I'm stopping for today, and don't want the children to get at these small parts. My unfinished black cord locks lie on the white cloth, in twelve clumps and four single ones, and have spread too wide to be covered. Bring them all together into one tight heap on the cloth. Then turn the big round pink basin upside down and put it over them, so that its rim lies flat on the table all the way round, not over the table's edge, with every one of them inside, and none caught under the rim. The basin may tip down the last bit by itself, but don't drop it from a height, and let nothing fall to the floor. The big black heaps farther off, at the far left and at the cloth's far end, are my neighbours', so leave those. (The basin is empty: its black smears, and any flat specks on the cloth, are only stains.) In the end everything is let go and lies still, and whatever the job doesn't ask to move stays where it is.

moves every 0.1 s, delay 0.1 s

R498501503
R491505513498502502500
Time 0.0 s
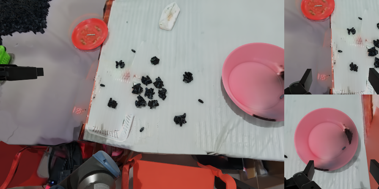C572 R632582276503588548600501491088 L415584295507588547599498488087

R479511528496504504500
R467519544494507507500
R455527555492508508500
R444537562490510509500
R433547566489512509500
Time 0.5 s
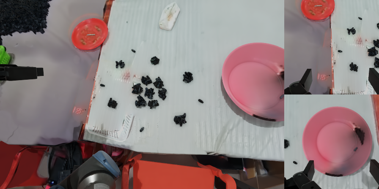C572 R616592294499592538598509481088 L415584295507588547599498488087

R425558566488514508500
R418568563487515507500
R413578557486515505500
R412585548486516504500
R413590539487516503500
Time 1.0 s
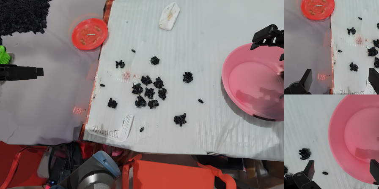C572 R579623321497598519589512456088 L415584295507588547599498488087

R418592528488515501500
R425589518489514500500
R435582510490512499500
R448570504492511499500
R461554501494508498500
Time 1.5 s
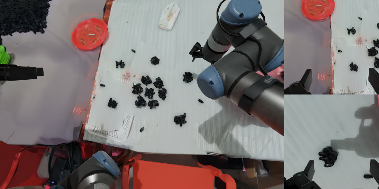C572 R547662328499600503578503437088 L415584295507588547599498488087

R476534499497505499500
R489515500
R497504500
hold
hold
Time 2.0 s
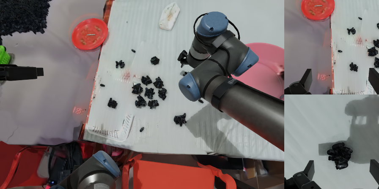C572 R541670328500600500575500434088 L415584295507588547599498488087

hold
L500509504499503501500
L502534514495512504500
L509571525490525508500
L522606530485537512500
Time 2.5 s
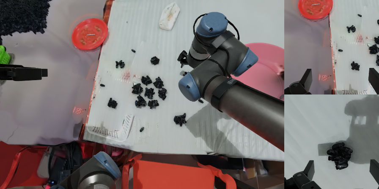C572 R541671328500600500575500434088 L417600301510592538595502469087

L537630524483546515500
L550642510482551516500
L557640490483552515500
L555625475484547514500
L544598468487539511500
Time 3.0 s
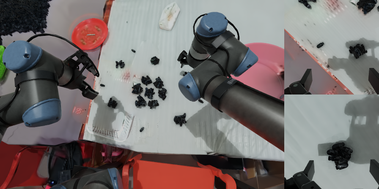C572 R541671328500600500575500434088 L439660300504600506546503411087

L527562474492525508500
L511527487496512503500
L503507496499503501500
hold
hold
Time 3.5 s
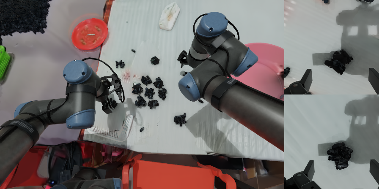C572 R541671328500600500575500434088 L444671295500600500531500405087

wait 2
R500505499 L500504500500505500500
R499510499 L500509500500510500500
R499515497 L500513500500516500500
R499516497 L501512500500518500500
R499516496 L501512500500518500500
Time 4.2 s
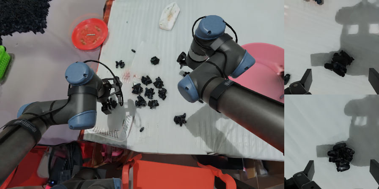C572 R540675327500600500575500434088 L444675296500600500513500401087

R499515497 L501513499500517500500
R500515498 L500514499500510500500
R501515499 L500514499500505500500
R501511499 L500509500
R502510499 L501510500
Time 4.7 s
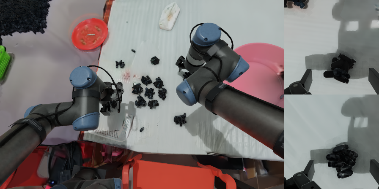C572 R540681327500600500575500434088 L444680296500600500501500400087

R501510499 L501510500
R502511499 L501510499
R501507499500500500460 L500505499500500500460
R501504499500500500460 L500503500500500500460
R501502499499500500460 L500502500500500500460
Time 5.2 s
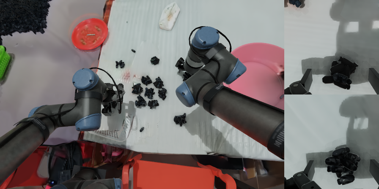C572 R540684327500600501575501434064 L444683296500600500500500400065

R502501499499500499460 L500501500499500500460
R502501499499500499460 L500500499499500500460
R502500500500500500460 L500500500500500500460
R501494500500500500460 L500495500500500500462
R500488499500500500460 L500489500500500500462
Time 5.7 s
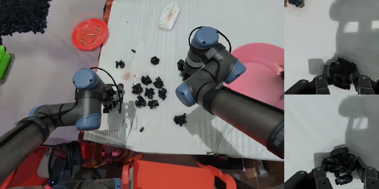C572 R540684327500600500575500434049 L444683296500600500500500400038

R501483499 L500484500500500500462
R499481501 L500483501
R499482501 L500483501
R499481501 L500482500
R500487500 L500489500
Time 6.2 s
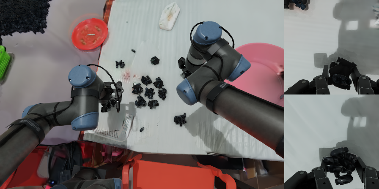C572 R540677327500600500575500434049 L444675295500600500500500400038

R500493500 L500495500
R500498500
hold
hold
hold
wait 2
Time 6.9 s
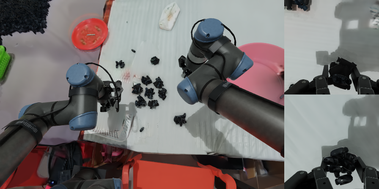C572 R540675327500600500575500434049 L444674295500600500500500400038

R493501499500502500490
R478506495500506500490
R460511490500512500490
R449516485500515500490
R451516485500515500490
R464512488500510500490
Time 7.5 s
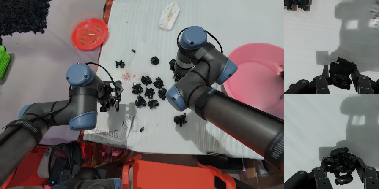C572 R525679322500600500563500422049 L444674295500600500500500400038

R483507495500505500490
R495503499
hold
hold
hold
hold
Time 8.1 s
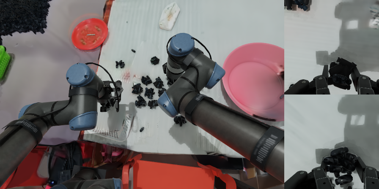C572 R520681320500600500559500419049 L444674295500600500500500400038

hold
L511502506500498500490
L537510516500494500490
L563518523500490500490
L561519518500491500490
L534511509500495500490
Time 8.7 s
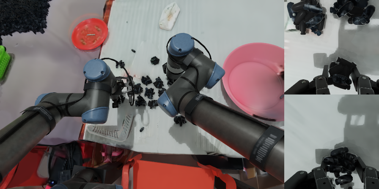C572 R520681320500600500559500419049 L462679302500600500510500401038

L509503502
hold
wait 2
R497503499 L503504501
R494507498 L505508502
R490507496 L510508503
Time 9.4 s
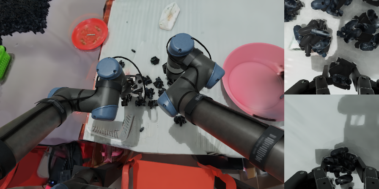C572 R519682320500600500559500419049 L464681303500600500511500401038

R487505495 L512504503
R486502495 L514501503
R486501496 L514501503
R491501497500500500514 L509502502500500500517
R496501498500500500513 L504502501500500500517
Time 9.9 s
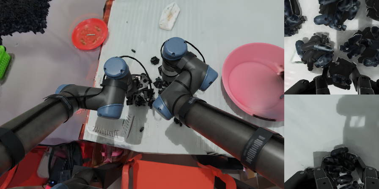C572 R514683318500600500559500419050 L470682305500600500511500401039

R499496499500499500513 L500496500500500500517
R499489499500499500509 L500490499499500500514
R500484498 L500484499
R499481499 L500483500
R499482499500500500514 L500483500
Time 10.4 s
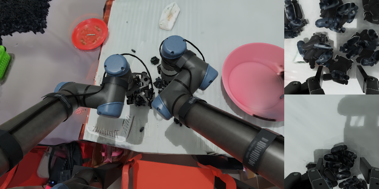C572 R514679318500600500559500420061 L470678304500600499511500401055

R499481500500500500514 L500483501
R499481499500500500527 L500483500
R499481499500500500515 L500483501
R499488499500500500513 L500489500
R499494500 L500495501
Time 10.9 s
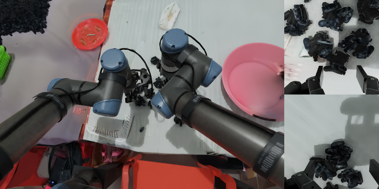C572 R514672318500600500559500419088 L470671304500600500511500401055

R499498499
R499498499
hold
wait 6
R500500495500501500500
R501500480500505500500
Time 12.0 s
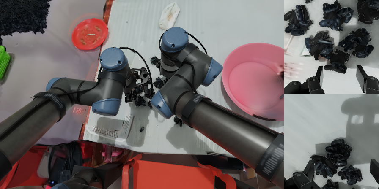C572 R514672318500600500559500419088 L470671304500600500511500401055

R503499460500510500500
R507500441500515500500
R512501430500517500500
R518504425500519500500
R523505427500519500500
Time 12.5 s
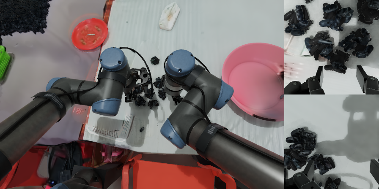C572 R519672292500600500540499408088 L470671304500600500511500401055

R524506435501518500500
R522506449501514500500
R515505468500509500500
R507502486500504501500
R501501497
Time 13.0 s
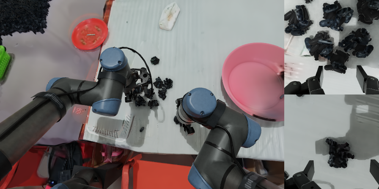C572 R528675272500600500521500402088 L470671304500600500511500401055

hold
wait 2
L500500503500501500500
L501498514500505500500
L503497530500510500500
L504496545500515500500
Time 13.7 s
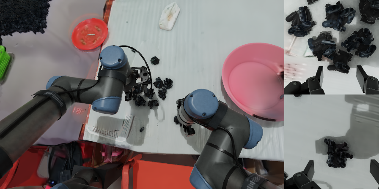C572 R528675272500600500521500402088 L470670309500600500506500400055

L504496557500519500500
L504497566500522500500
L503499572500524500500
L502502574499525500500
L501505573499526500500
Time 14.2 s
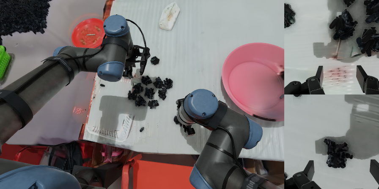C572 R528675272500600500521500402088 L471668339500600500472500404055

L501507570499526500500
L500509564500524500500
L499510556500521500500
L498511547500518500500
L498509535500514500500
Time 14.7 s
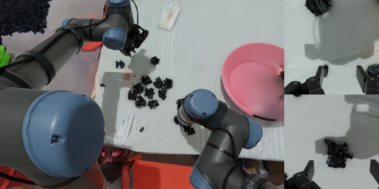C572 R528675272500600500521500402088 L470672367500600500439500420055

L498507521500509500500
L499504508500504500500
L500502501
hold
hold
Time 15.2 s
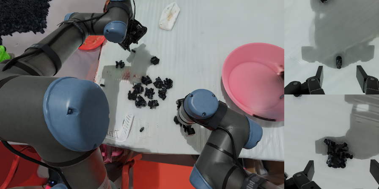C572 R528675272500600500521500402088 L470673373500600500433501426055

hold
R501504500500498500500 L500505499
R502509500 L500509499
R503512501500496500494 L500513499
R503512501500496500494 L500513499
R502512501500496500493 L500514499
R501513500 L500513499
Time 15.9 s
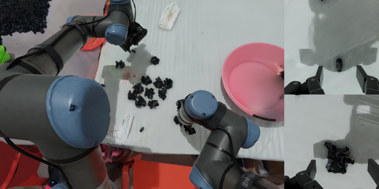C572 R529680272500600500527500404082 L470678373500600501433501426055

R500513500 L500513499
R500512500 L500512499
R500508500 L500509499
R500504500500500500460 L500506499499500500460
R500502500500500500460 L500504499499500500460
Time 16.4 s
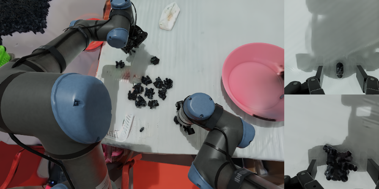C572 R529684272500600500527500404081 L470681373500600500433500426054

R500501500500500500460 L500503499499500500460
R500500500500500500460 L500501500500500500460
R500500500500500500460 L500501500500500500475
R500499499500500499460 L500501500500500500486
R500493500500500500460 L500495500500500500489
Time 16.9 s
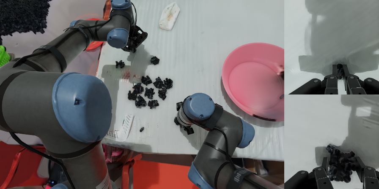C572 R529684272500600500527500404047 L470682373500600500433500426011

R500487500500500500460 L500489500500500500489
R499482501 L500483500500500500489
R499482500 L500481501
R499482500 L500481501
R498482501 L500481500
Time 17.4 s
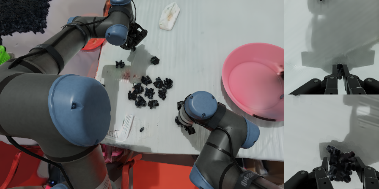C572 R529677272500600500527500404047 L470675372500600499433500426011

R498487501 L500487500
R498493501 L500493500
R499498500 L500498501
hold
hold
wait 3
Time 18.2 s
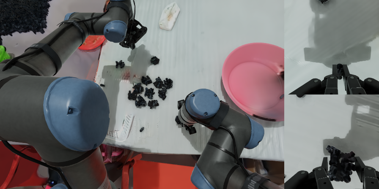C572 R529675272500600500526500404046 L470673373500600500433500426011

hold
R490502509500505500490
R469509529500515500490
R451519546500524499490
R456522543499523499490
R477514523499513499490
R496506507499504500490
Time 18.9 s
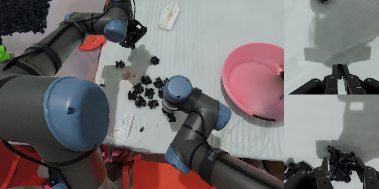C572 R513680286500600500501500400046 L470673373500600500433500426011

hold
hold
R501501499
R501501499
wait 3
L505502491500504500490
L518506466500515500490
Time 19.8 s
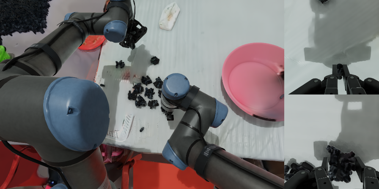C572 R513681286500600500501500400046 L470673372500600500433500426011

L533512435500529500490
L540515414500537500490
L535515414500537500490
L523511436500526500490
L511506468500513500490
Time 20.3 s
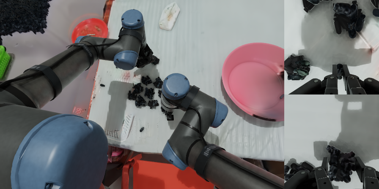C572 R513681286500600500501500400046 L484678340500600500406500466011

L503502491500503500490
hold
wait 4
R498504502 L501504498
R496508505 L501507496
R492507508 L501508493
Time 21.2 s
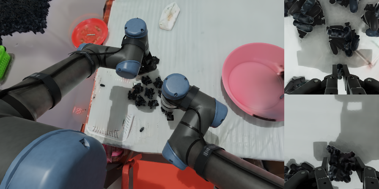C572 R513682286500600499501499400046 L485679338500600500405500469011

R490503511 L501507491
R490500511 L501504490
R490500512 L502501490
R494500508501500500514 L501501493500500500514
R497501505501500500513 L501501497500500500513
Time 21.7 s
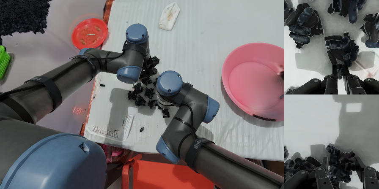C572 R509683290500600499501499400046 L486681334500600500405500469011

R500494501501500500513 L500495500500500500513
R499488500500500500510 L500489500500500500506
R499482500 L500484500
R498481502 L500483501
R499481501 L500483501500500500532
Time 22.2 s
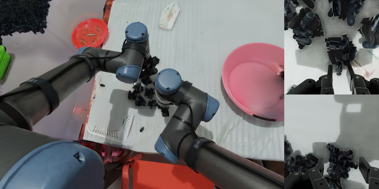C572 R509679290501600500501500400059 L486677333500600500405500469024

R499481501 L500483501500500500532
R499480501 L500483501500500500540
R498480502 L500483501500500500540
R499486502 L500488501500500500540
R499493501 L500495500500500500528
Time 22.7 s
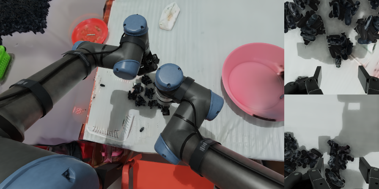C572 R509672290501600500501500400059 L486670334500600500405500469072

R499497501 L500499500500500500516
R499498501
R499498501
R499498501
R499498501
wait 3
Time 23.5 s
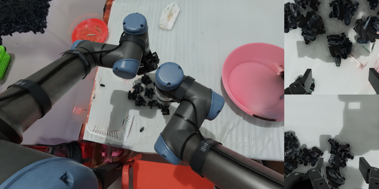C572 R509672290500600500501500400059 L486670334500600499405500469087

hold
R529501507500509500500
R592505516500530500500
R648510516500549500500
R611508508500537500500
R574506498500525500500
R527503497500509500500
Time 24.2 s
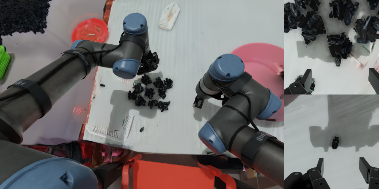C572 R548674296500600500456500410059 L486670334500600499405500469087

R522503497500507500500
hold
hold
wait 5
L504501507500502500500
L514502522500506500500
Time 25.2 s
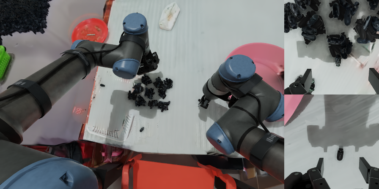C572 R554674295500600500451500413059 L486669334500600500405500469087

L528505540500511500500
L536509549500515500500
L536511546500515500500
L526510532500511500500
L513506514500505500500
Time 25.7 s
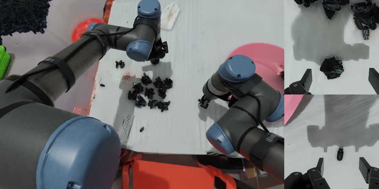C572 R554675295500600500451500413059 L500672354500600500401500488087

L503503503
L500502499
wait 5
R500504500500502500500 L500506500
R500509500500504500500 L500510500
R500512500500507500495 L499513499500500501494
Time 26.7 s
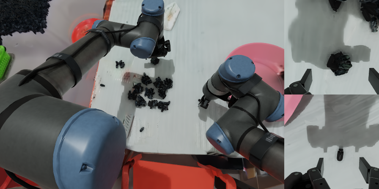C572 R554676295500600500449500414059 L500674354500600500401500489087

R500512500500509500495 L499513499500500501494
R500512500500507500494 L499513499500500500492
R500513500500504500500 L500513500
R500513500 L500513500
R500512500 L499513501
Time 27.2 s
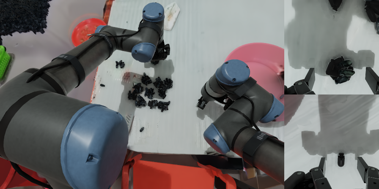C572 R554682295500600500442500419053 L500680353500600500401500489080

R499507500 L499509500
R499503500500500500460 L499504500499500500460
R500501500500500500460 L499502500499500500460
R500501500500500500460 L499501501500500500460
R500501500500500500463 L499501501500499500460
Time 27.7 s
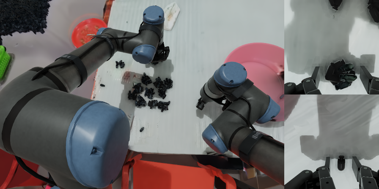C572 R554684295500600500442500419022 L500682353500600500401500490050

R500500500500500500479 L499500501500499500460
R500500500500500500488 L499500500500499500460
R500494500500500500490 L499494501500500500460
R500488500500500500489 L499488501500500500460
R500482501500500500490 L499482500
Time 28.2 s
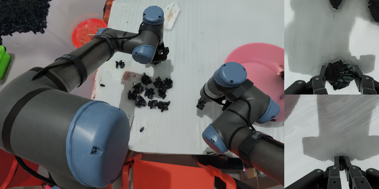C572 R554683295501600500442500419011 L500681353500600499401500489045

R499481502 L500481501
R499481502 L500481501
R499482501 L501481501
R499487501 L500487501
R499493501 L500493501
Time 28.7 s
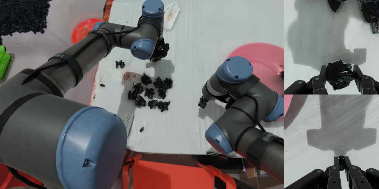C572 R554676295501600500442500419011 L500674353500600499401500489045

R499498501 L500498501
R499498501 L500498501
R499498501 L500498501
R499498501 L500498501
hold
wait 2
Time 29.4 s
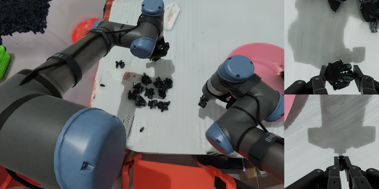C572 R554675295500600500442500419011 L500673354500600500401500489045

hold
L500503490500504500490
L498512467500512500490
L496519446500520500490
L496518448500518500490
L498510471500510500490
L500504491
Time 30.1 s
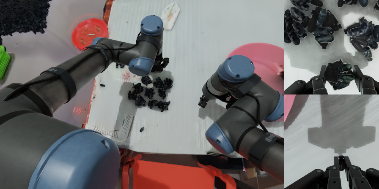C572 R554675295500600500442500419011 L498679337500600500400500509045

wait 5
L499504497
L499508495
L497508491
L496505489
L495502487
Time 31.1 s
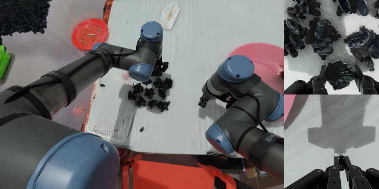C572 R554675295500600500442500419011 L498682334500600499400500510045

L496499489
L497499493501500500514
L499500498501500500513
L500494500500500500513
L500488501500500500509
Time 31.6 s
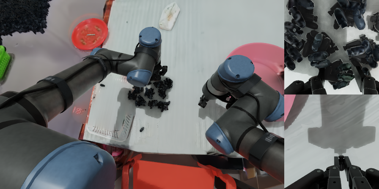C572 R554675295500600500442500419011 L497681331500600500400500510058

L500483500
L500482501
L500481501500500500515
L500481501500500500515
L500482501500500500529
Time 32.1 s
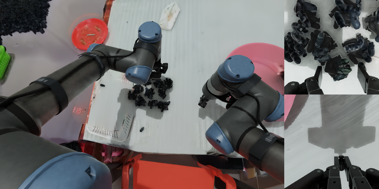C572 R554675295500600500442500419011 L497674331500600499400500510071

L500482501500500500518
L500488501500500500514
L500493501
hold
hold
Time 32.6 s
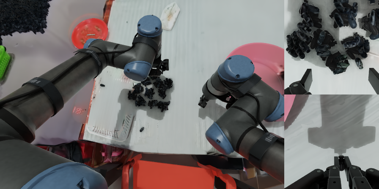C572 R554675295500600500442500419011 L497670331500600499400500510087

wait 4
L487501508501495500500
L455503527500481500500
L415506546500465500500
L388508553500455500500
L388509544500456500500
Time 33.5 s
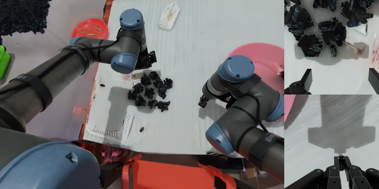C572 R554675295500600500442500419011 L472671344500600500403500475087

L417507527500468500500
L460505511499485500500
L490502502500496500500
L500503499
L500502499
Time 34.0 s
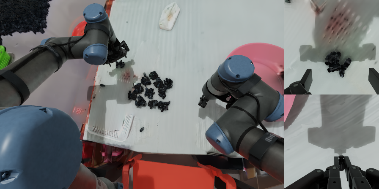C572 R554675295500600500442500419011 L451673350500600500414500449087

hold
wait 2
R490501504500496500490
R465504514500485500490
R434509525500471500490
R414514528500462500490
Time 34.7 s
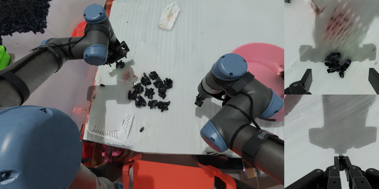C572 R543676299500600500456500410011 L451673350500600500414500449087

R416517523500463500490
R439514513499474500490
R471509505499488500490
R493503501500497500490
R501502500
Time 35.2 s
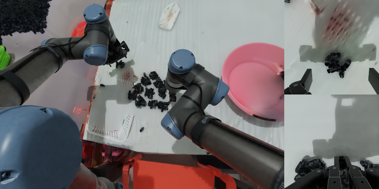C572 R519680305499600500490500400011 L451673350500600500414500449087

R501502500
hold
hold
R500503500 L500505500
R499505500 L501509500
R497506500 L501513500
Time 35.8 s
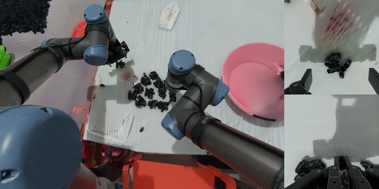C572 R519681305499600500490500400011 L451674350500600500414500449087

R497506500 L501512501
R496505500 L501513501500500500495
R494503501 L501512500500500500495
R493502502 L500513500500500500495
R493501502 L500512500
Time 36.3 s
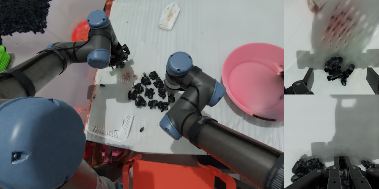C572 R517682305500600500490500400011 L451680350500600500414500449082

R494502502 L500509500500500500460
R493501501 L500504500500500500460
R496502501500500499514 L500501500500500500460
R498502500500500499513 L500500500500500500460
R500497500500500500513 L500500500500500500460
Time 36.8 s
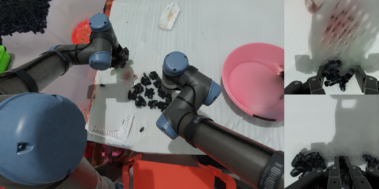C572 R515683306500600500490500400022 L451682350500600500414500449051

R500492500499500500505 L500500500500500500460
R500489501 L500500500500500500460
R500487502 L500494500500500500460
R500485501 L500488500
R500482501501500501516 L500483500
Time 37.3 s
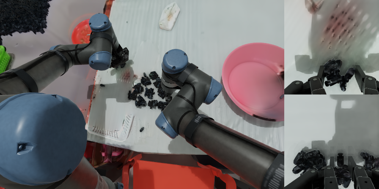C572 R515679305501600499491499400024 L451681350500600500414500449051

R500482501501500500516 L500481501
R499482501500500500531 L500481501
R499483501500500500519 L500481502
R499488501500500501515 L500487501
R500494501 L500493501
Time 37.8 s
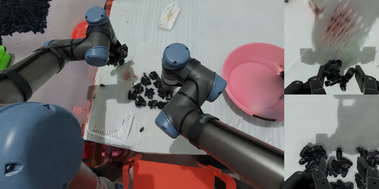C572 R514672306500600500491500400056 L451674350500600500414500449051

L500498501
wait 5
L507501494500499500490
L523505479500494500490
L541511459500489500490
L551515446500485500490
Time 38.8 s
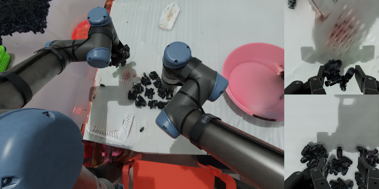C572 R514671306500600500491500400056 L458675344500600500417500444051

L547515446500486500490
L532511460500489500490
L514505480500495500490
L504502494
hold
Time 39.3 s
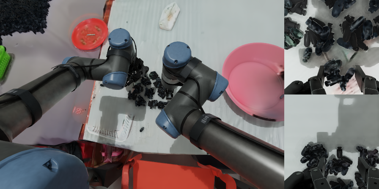C572 R514671306500600500491500400056 L471679329500600500426500433051

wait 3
L502504497
L504508495
L506508492
L508506491
L509503489
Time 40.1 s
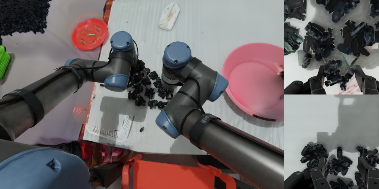C572 R514671306500600500491500400056 L474682327500600500426500433051

L510501489
L506500493500500500514
L502501497500500500513
L500495500500500500513
L500489500500500500510
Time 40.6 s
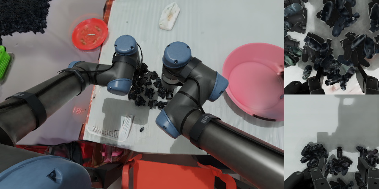C572 R514671306500600500491500400056 L476682324500600500426500433064

L500483501
L500482501
L500483501
L499483500
L500483500
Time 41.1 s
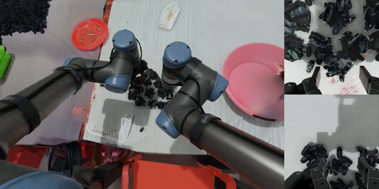C572 R514671306500600500491500400056 L476675324500600500426500433064

L500482500
L500489501
L500495501
hold
hold
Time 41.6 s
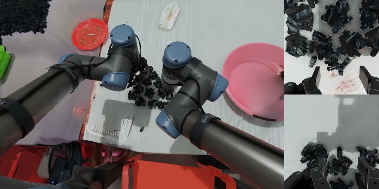C572 R514671306500600500491500400056 L476670325500600500426500432064

L484500502500495500500
L447502505500484500500
L403505504500471500500
L378507498500463500500
L384507489500463500500
L418505487500473500500
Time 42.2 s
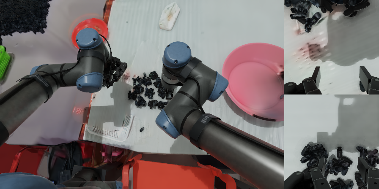C572 R514671306500600500491500400056 L437673324500600500459500409064

L462502491500487500500
L490501497
hold
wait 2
R495501495500497500500
R479502480500487500500
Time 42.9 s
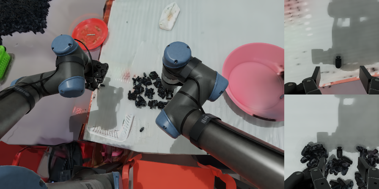C572 R514671306500600500491500400056 L428673321500600500470500405064

R459504460500473500500
R444505440500461500500
R439506428500454500500
R441506421500452500500
R448507423500455500500
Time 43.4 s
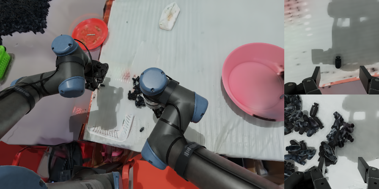C572 R492673280500600500547500412056 L428673321500600500470500405064

R461505435500463500500
R476504457500475500500
R490502480500488500500
R498501494
hold
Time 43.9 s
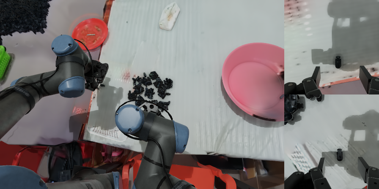C572 R481674262500600500575500434056 L428673321500600500470500405064

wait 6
R499506500 L500505500500500500495
R499512501 L501511500500500500495
R499517501 L501516500500500500491
R500517501 L501516500
R500511501 L501511499
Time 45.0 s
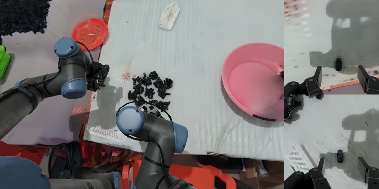C572 R481679262499600500575500434056 L428678321500600500470500405055

R501510500 L501510499
R501511500 L501510500
R501512500 L501511500
R500508501500500499460 L501507500500500500460
R501505501500500499460 L501503500500500500460
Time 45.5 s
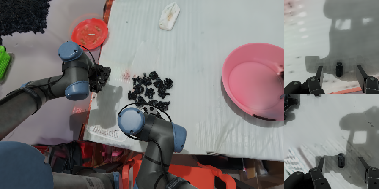C572 R481683262500600500575500434047 L428682321500600500470500405047

R501503501500500499460 L501501500500500500460
R500502500500500500461 L501501500500500500460
R500501500500500500476 L501500500500500500475
R500501500500500500486 L501500500500500500486
R500495500500500500490 L500494499500500500489
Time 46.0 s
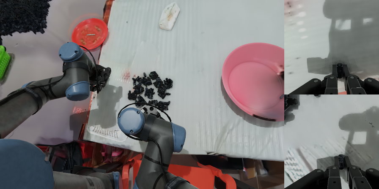C572 R481683262500600500575500434011 L428682321500600500470500405011

R500489500500500500490 L500488500500500500489
R500484500500500500490 L500483500500500500489
R499481501 L500482501
R499481501 L500482501
R499481501 L500482501
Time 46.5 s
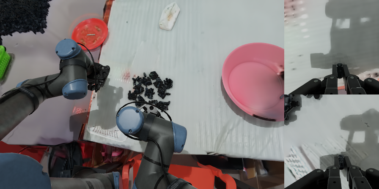C572 R482678262501600500575499434011 L428676321500600499470500405011

R499487500 L500488501
R499493500 L500494501
R499498501
R499498501
R499498501
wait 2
R506505521
R520516560
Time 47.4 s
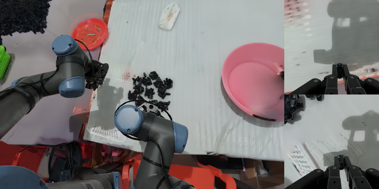C572 R482675263500600500575500434011 L428673321500600500470500405011

R528523576
R521517551
R508507515
hold
hold
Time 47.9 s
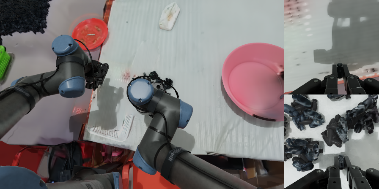C572 R488680282500600500575500434011 L429673321500600500470500405011

hold
L522504501
L570512498
L614519491
L609519485
L559511489
L516504496
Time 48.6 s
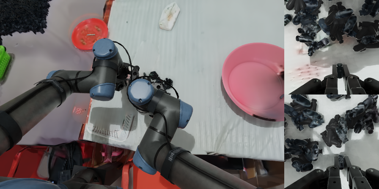C572 R488680282500600500575500434011 L464679318500600500470500405011

hold
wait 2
R500503502 L501504500
R500507504 L503507499
R500507508 L505507498
R500504511 L508506496
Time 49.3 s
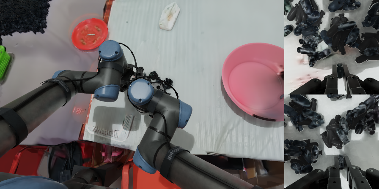C572 R488682283500600500575500434011 L464681318500600500470500405011

R500501513 L509503496
R501500512 L510503496
R500500508500501500514 L506502497500501500514
R500500504500501500513 L503502499500501500513
R500495501500500500513 L501495499500500500513
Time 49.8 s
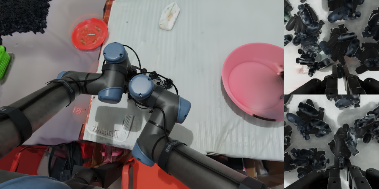C572 R488683287500600500575500434022 L467682317500600500469500405021

R500488501500500500505 L501489499500500500506
R500482501 L501483499
R499480502 L501483500
R499480502501500501520 L501483500500500500532
R499480502501500501520 L501483500500500500532
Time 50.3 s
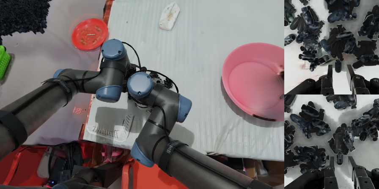C572 R489678287501600500575499434025 L467676317500600500470500405024

R500480502500500500540 L501483500500500500540
R499481501500500500529 L501483500500500500540
R499487501500500500521 L501488500500500500540
R500492501501500501512 L501494500500500500528
R500497501 L501499500500500500516
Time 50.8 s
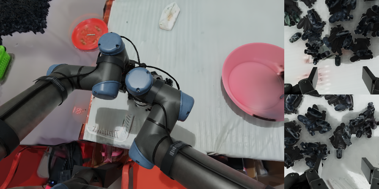C572 R489672287501600500575499434066 L467670317500600499470499405083

R499497501
R499498501
R500498500
hold
hold
hold
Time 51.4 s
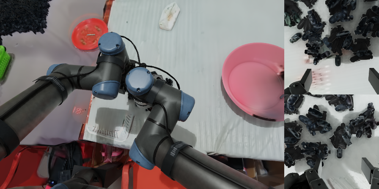C572 R488671287500600500575500434066 L467670317500600499470499405087

hold
R505500504500499499500
R520501513500496495500
R543502527501492490500
R565501539500488485500
R584500545499484482500
R597496546496482479500
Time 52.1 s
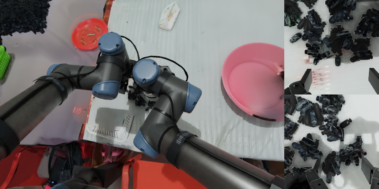C572 R509671299516599502582488445066 L467670317500600499470499405087

R606493543493480478500
R609487538490480478500
R607485531487480479500
R598483524485481481500
R583482518485484484500
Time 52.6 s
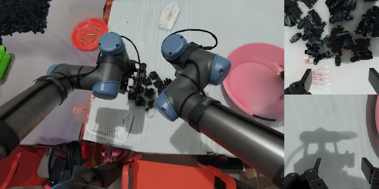C572 R560665317551586497584450480066 L467670317500600499470499405087

R564486512488488488500
R540492507492493493500
R518497503496497497500
R505499501
hold
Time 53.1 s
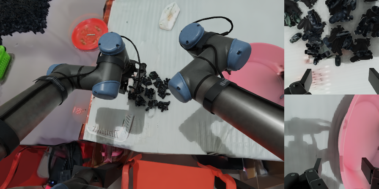C572 R573662320558581494581441492066 L467670317500600499470499405087

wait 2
L493497501500497500500
L474489503500488500500
L446478504501474500500
L419468501500461500500
L401461494500451500500
L392457483500445500500
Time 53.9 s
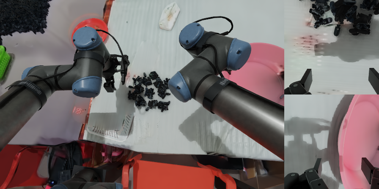C572 R574662320558581494581441492066 L437658317500600500521500402087

L391457470500440500500
L396459459500439500500
L407463452500441500500
L423468449500446500500
L440474451500453500500
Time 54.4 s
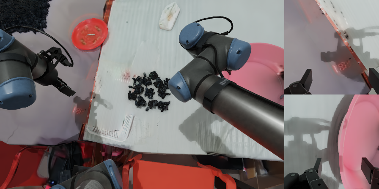C572 R574662320558581494581441492066 L395640297500600500590500456087

L457481459500463500500
L475489473500477500500
L489496488500490500500
L497500497
hold
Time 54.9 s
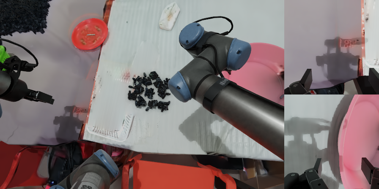C572 R574662320558581494581441492066 L387636288500600500598500482087

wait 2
R503505500500500500491
R507510500500500500491
R510514500500500500482
R510514500500500500491
R509513500500500500483
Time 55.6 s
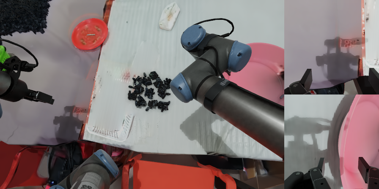C572 R577666320558581494581441492048 L387636288500600500598500482087

R509513499500500500491
R506509499500500500492
R506508498500500500490
R506508499500500500491
R507509498500500499491
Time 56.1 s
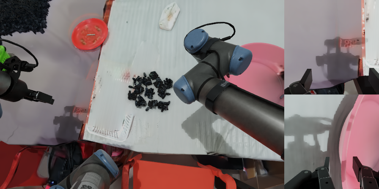C572 R579670320558581494581442492031 L387636288500600500598500482087

R504506499500500500470
R502503499500500500470
R500502499500500500471
R500501499500500500486
R500495499500500500495
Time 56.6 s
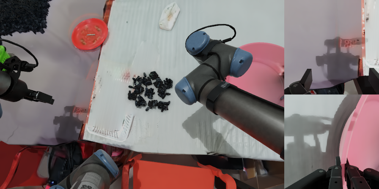C572 R580671320558581494581441492006 L387636288500600500598500482087

R500489499500500500495
R500483499500500500495
R499481501
R499481501
R499482501
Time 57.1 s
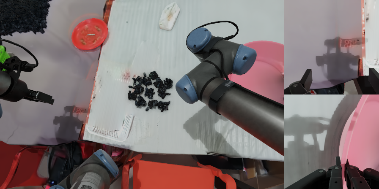C572 R580665320559581494580441492006 L387636288500600500598500482087

R500488500
R500494500
R500498500
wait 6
R497495501502500501495
R488482501507502505495
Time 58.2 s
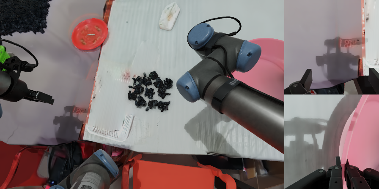C572 R580663320558581494581442492006 L387636288500600500598500482087

R475463501515505511495
R463443498522508519495
R455425494528510525495
R451409488530511531495
R450397481531512536495
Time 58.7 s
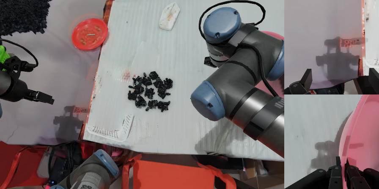C572 R564636318532593519591476467006 L387636288500600500598500482087

R454387473529512541495
R461383463526511543495
R471384456523509544495
R482392451519506542495
R491403451515504539495
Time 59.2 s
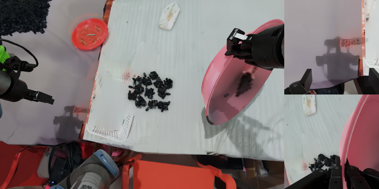C572 R549584302476581554575551457006 L387636288500600500598500482087

R498419454511502534495
R502439463508501526495
R503463476505500516495
R501484489502500507495
R499496497
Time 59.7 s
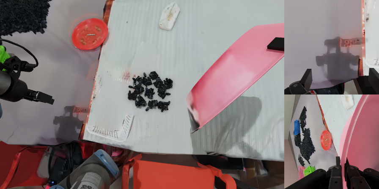C572 R550559287451560563550579464006 L387636288500600500598500482087

hold
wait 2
R498500501
R494500503500500501495
R488501507500499503495
R482501510501499504495
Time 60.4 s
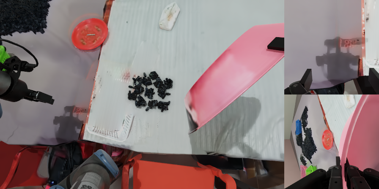C572 R547559288450560563549579464006 L387636288500600500598500482087

R477503514501498505495
R472505517502498506495
R467507520501497507495
R465509522502497508495
R463511523502497509495
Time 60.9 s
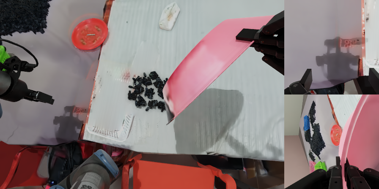C572 R534561295442553562542585467006 L387636288500600500598500482087

R462511524503497510495
R461515524503496510495
R462517524503496510495
R463520523504495511495
R465522522504495511495
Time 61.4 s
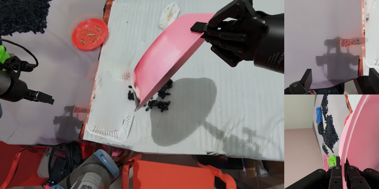C572 R516566305430539560529592474006 L387636288500600500598500482087

R468525520504495511495
R471527518504495510495
R475529515505495511495
R479531512506494510495
R482533508506494510495
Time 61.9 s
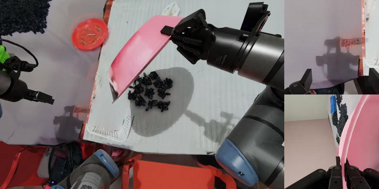C572 R503578313420521556513598483006 L387636288500600500598500482087

R486534506506494509495
R490534502506494509495
R494535499506494509495
R497535496506494508495
R500535494506495508495
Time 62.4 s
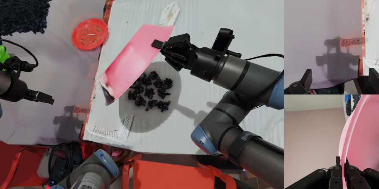C572 R498592313413503549500600494006 L387636288500600500598500482087

R503533492506495507495
R504532490505495506495
R506530489505495505495
R506527488505496505495
R507524489505497504495
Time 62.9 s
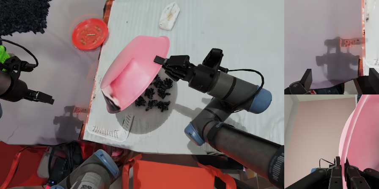C572 R500605308410490542490599502006 L387636288500600500598500482087

R506521490503497503495
R506517492502498502495
R505513493502498502495
R504508496
R502505498
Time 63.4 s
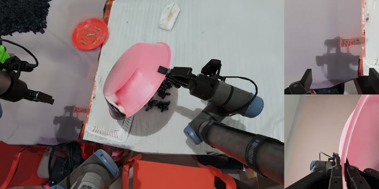C572 R502612305409484538486599506006 L387636288500600500598500482087

hold
hold
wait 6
R501505500502501500495
R502511500503501500495
R502515500505502500495
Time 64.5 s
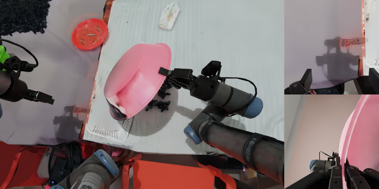C572 R503614305409484539486599508006 L387636288500600500598500482087

R501515499505502500495
R505512498503501499495
R508510496499500498495
R511510494497499497514
R511509495497500496507
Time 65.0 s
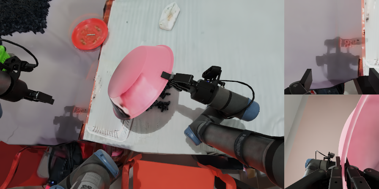C572 R506620303409485539488599510006 L387636288500600500598500482087

R511510495497499496513
R511509495497500496505
R510511495497499496514
R510511496497500495508
R509511497497499495515
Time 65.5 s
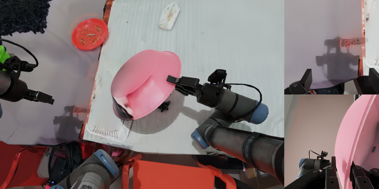C572 R511626301408494539495600504027 L387636288500600500598500482087

R509511496496500495508
R508512496496499495515
R508513496496500495508
R507513497497499495515
R506514497497500494509
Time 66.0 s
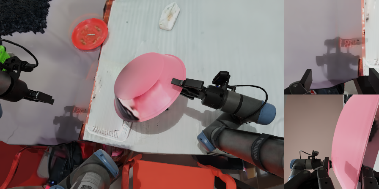C572 R514633300408504538504600498046 L387636288500600500598500482087

R506513498498500495514
R506514497498500495507
R506514498498500496507
R505516498498500495500
R505515498498500495500
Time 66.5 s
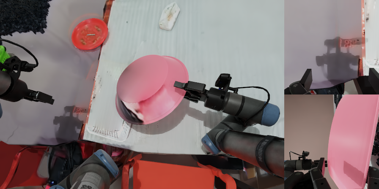C572 R517638299408511538510599495057 L387636288500600500598500482087

R504516498498500495500
R504516498498500495500
R504516498498500495500
R504517498498500494505
R504517499498500495505
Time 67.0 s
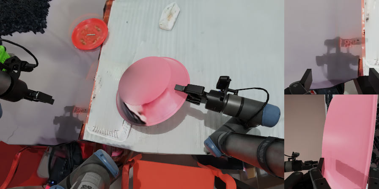C572 R519646298410520538518598492057 L387636288500600500598500482087

R503516499498500495506
R503516499498500495500
R503516499498500494500
R502515499498500495500
R502515499498500495500
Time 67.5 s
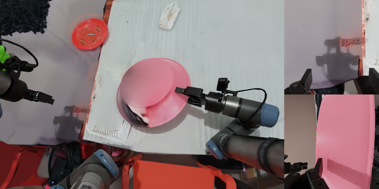C572 R520653297412529537526596489063 L387636288500600500598500482087

R502516498498499495500
R504518498497499494506
R505519497497500494500
R507518497496500494505
R506515497498500494500
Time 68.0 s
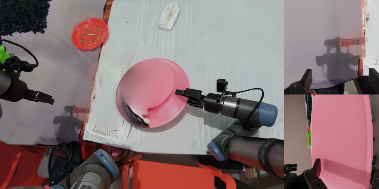C572 R522660297414537536534593486070 L387636288500600500598500482087

R506516497497500494500
R506515497498500494500
R505514497497500494505
R505514497498500494505
R505514498497500493508
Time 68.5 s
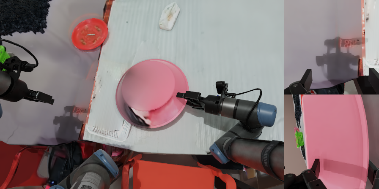C572 R525668295419547534544588481076 L387636288500600500598500482087

R504514498498499493500
R504511498496499490505
R504507498495500488500
R505499497494500487507
R507495496495500488505
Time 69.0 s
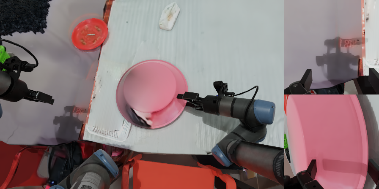C572 R528672294428563530558578475084 L387636288500600500598500482087

R509491495497500493507
R510489495499500497500
R509488495
R509486496
R507485497
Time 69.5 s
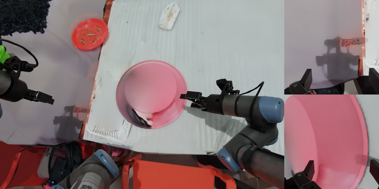C572 R531668292431567529561575474088 L387636288500600500598500482087

R507484497
R505484498
R505484498
R503483499
R502483499
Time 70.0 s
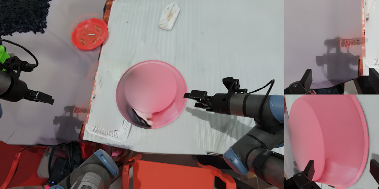C572 R534661292431567529561574474088 L387636288500600500598500482087

R501483499
R501482500
R500487500
R500493501
hold
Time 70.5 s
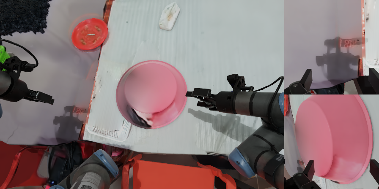C572 R534656291431567529561574474088 L387636288500600500598500482087

hold
hold
hold
hold
hold
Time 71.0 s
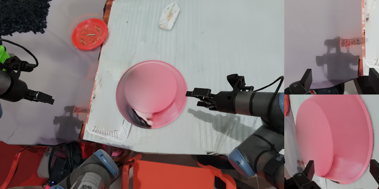C572 R534656291431567529561575474088 L387636288500600500598500482087

hold
hold
hold
hold
hold
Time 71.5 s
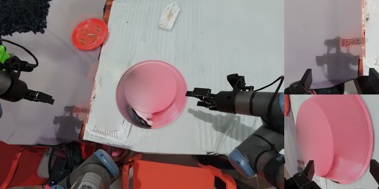C572 R534656291431567529561575474088 L387636288500600500598500482087

hold
hold
hold
hold
hold
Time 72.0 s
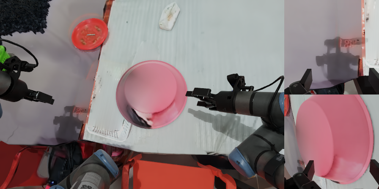C572 R534656291431567529561575474088 L387636288500600500598500482087

done
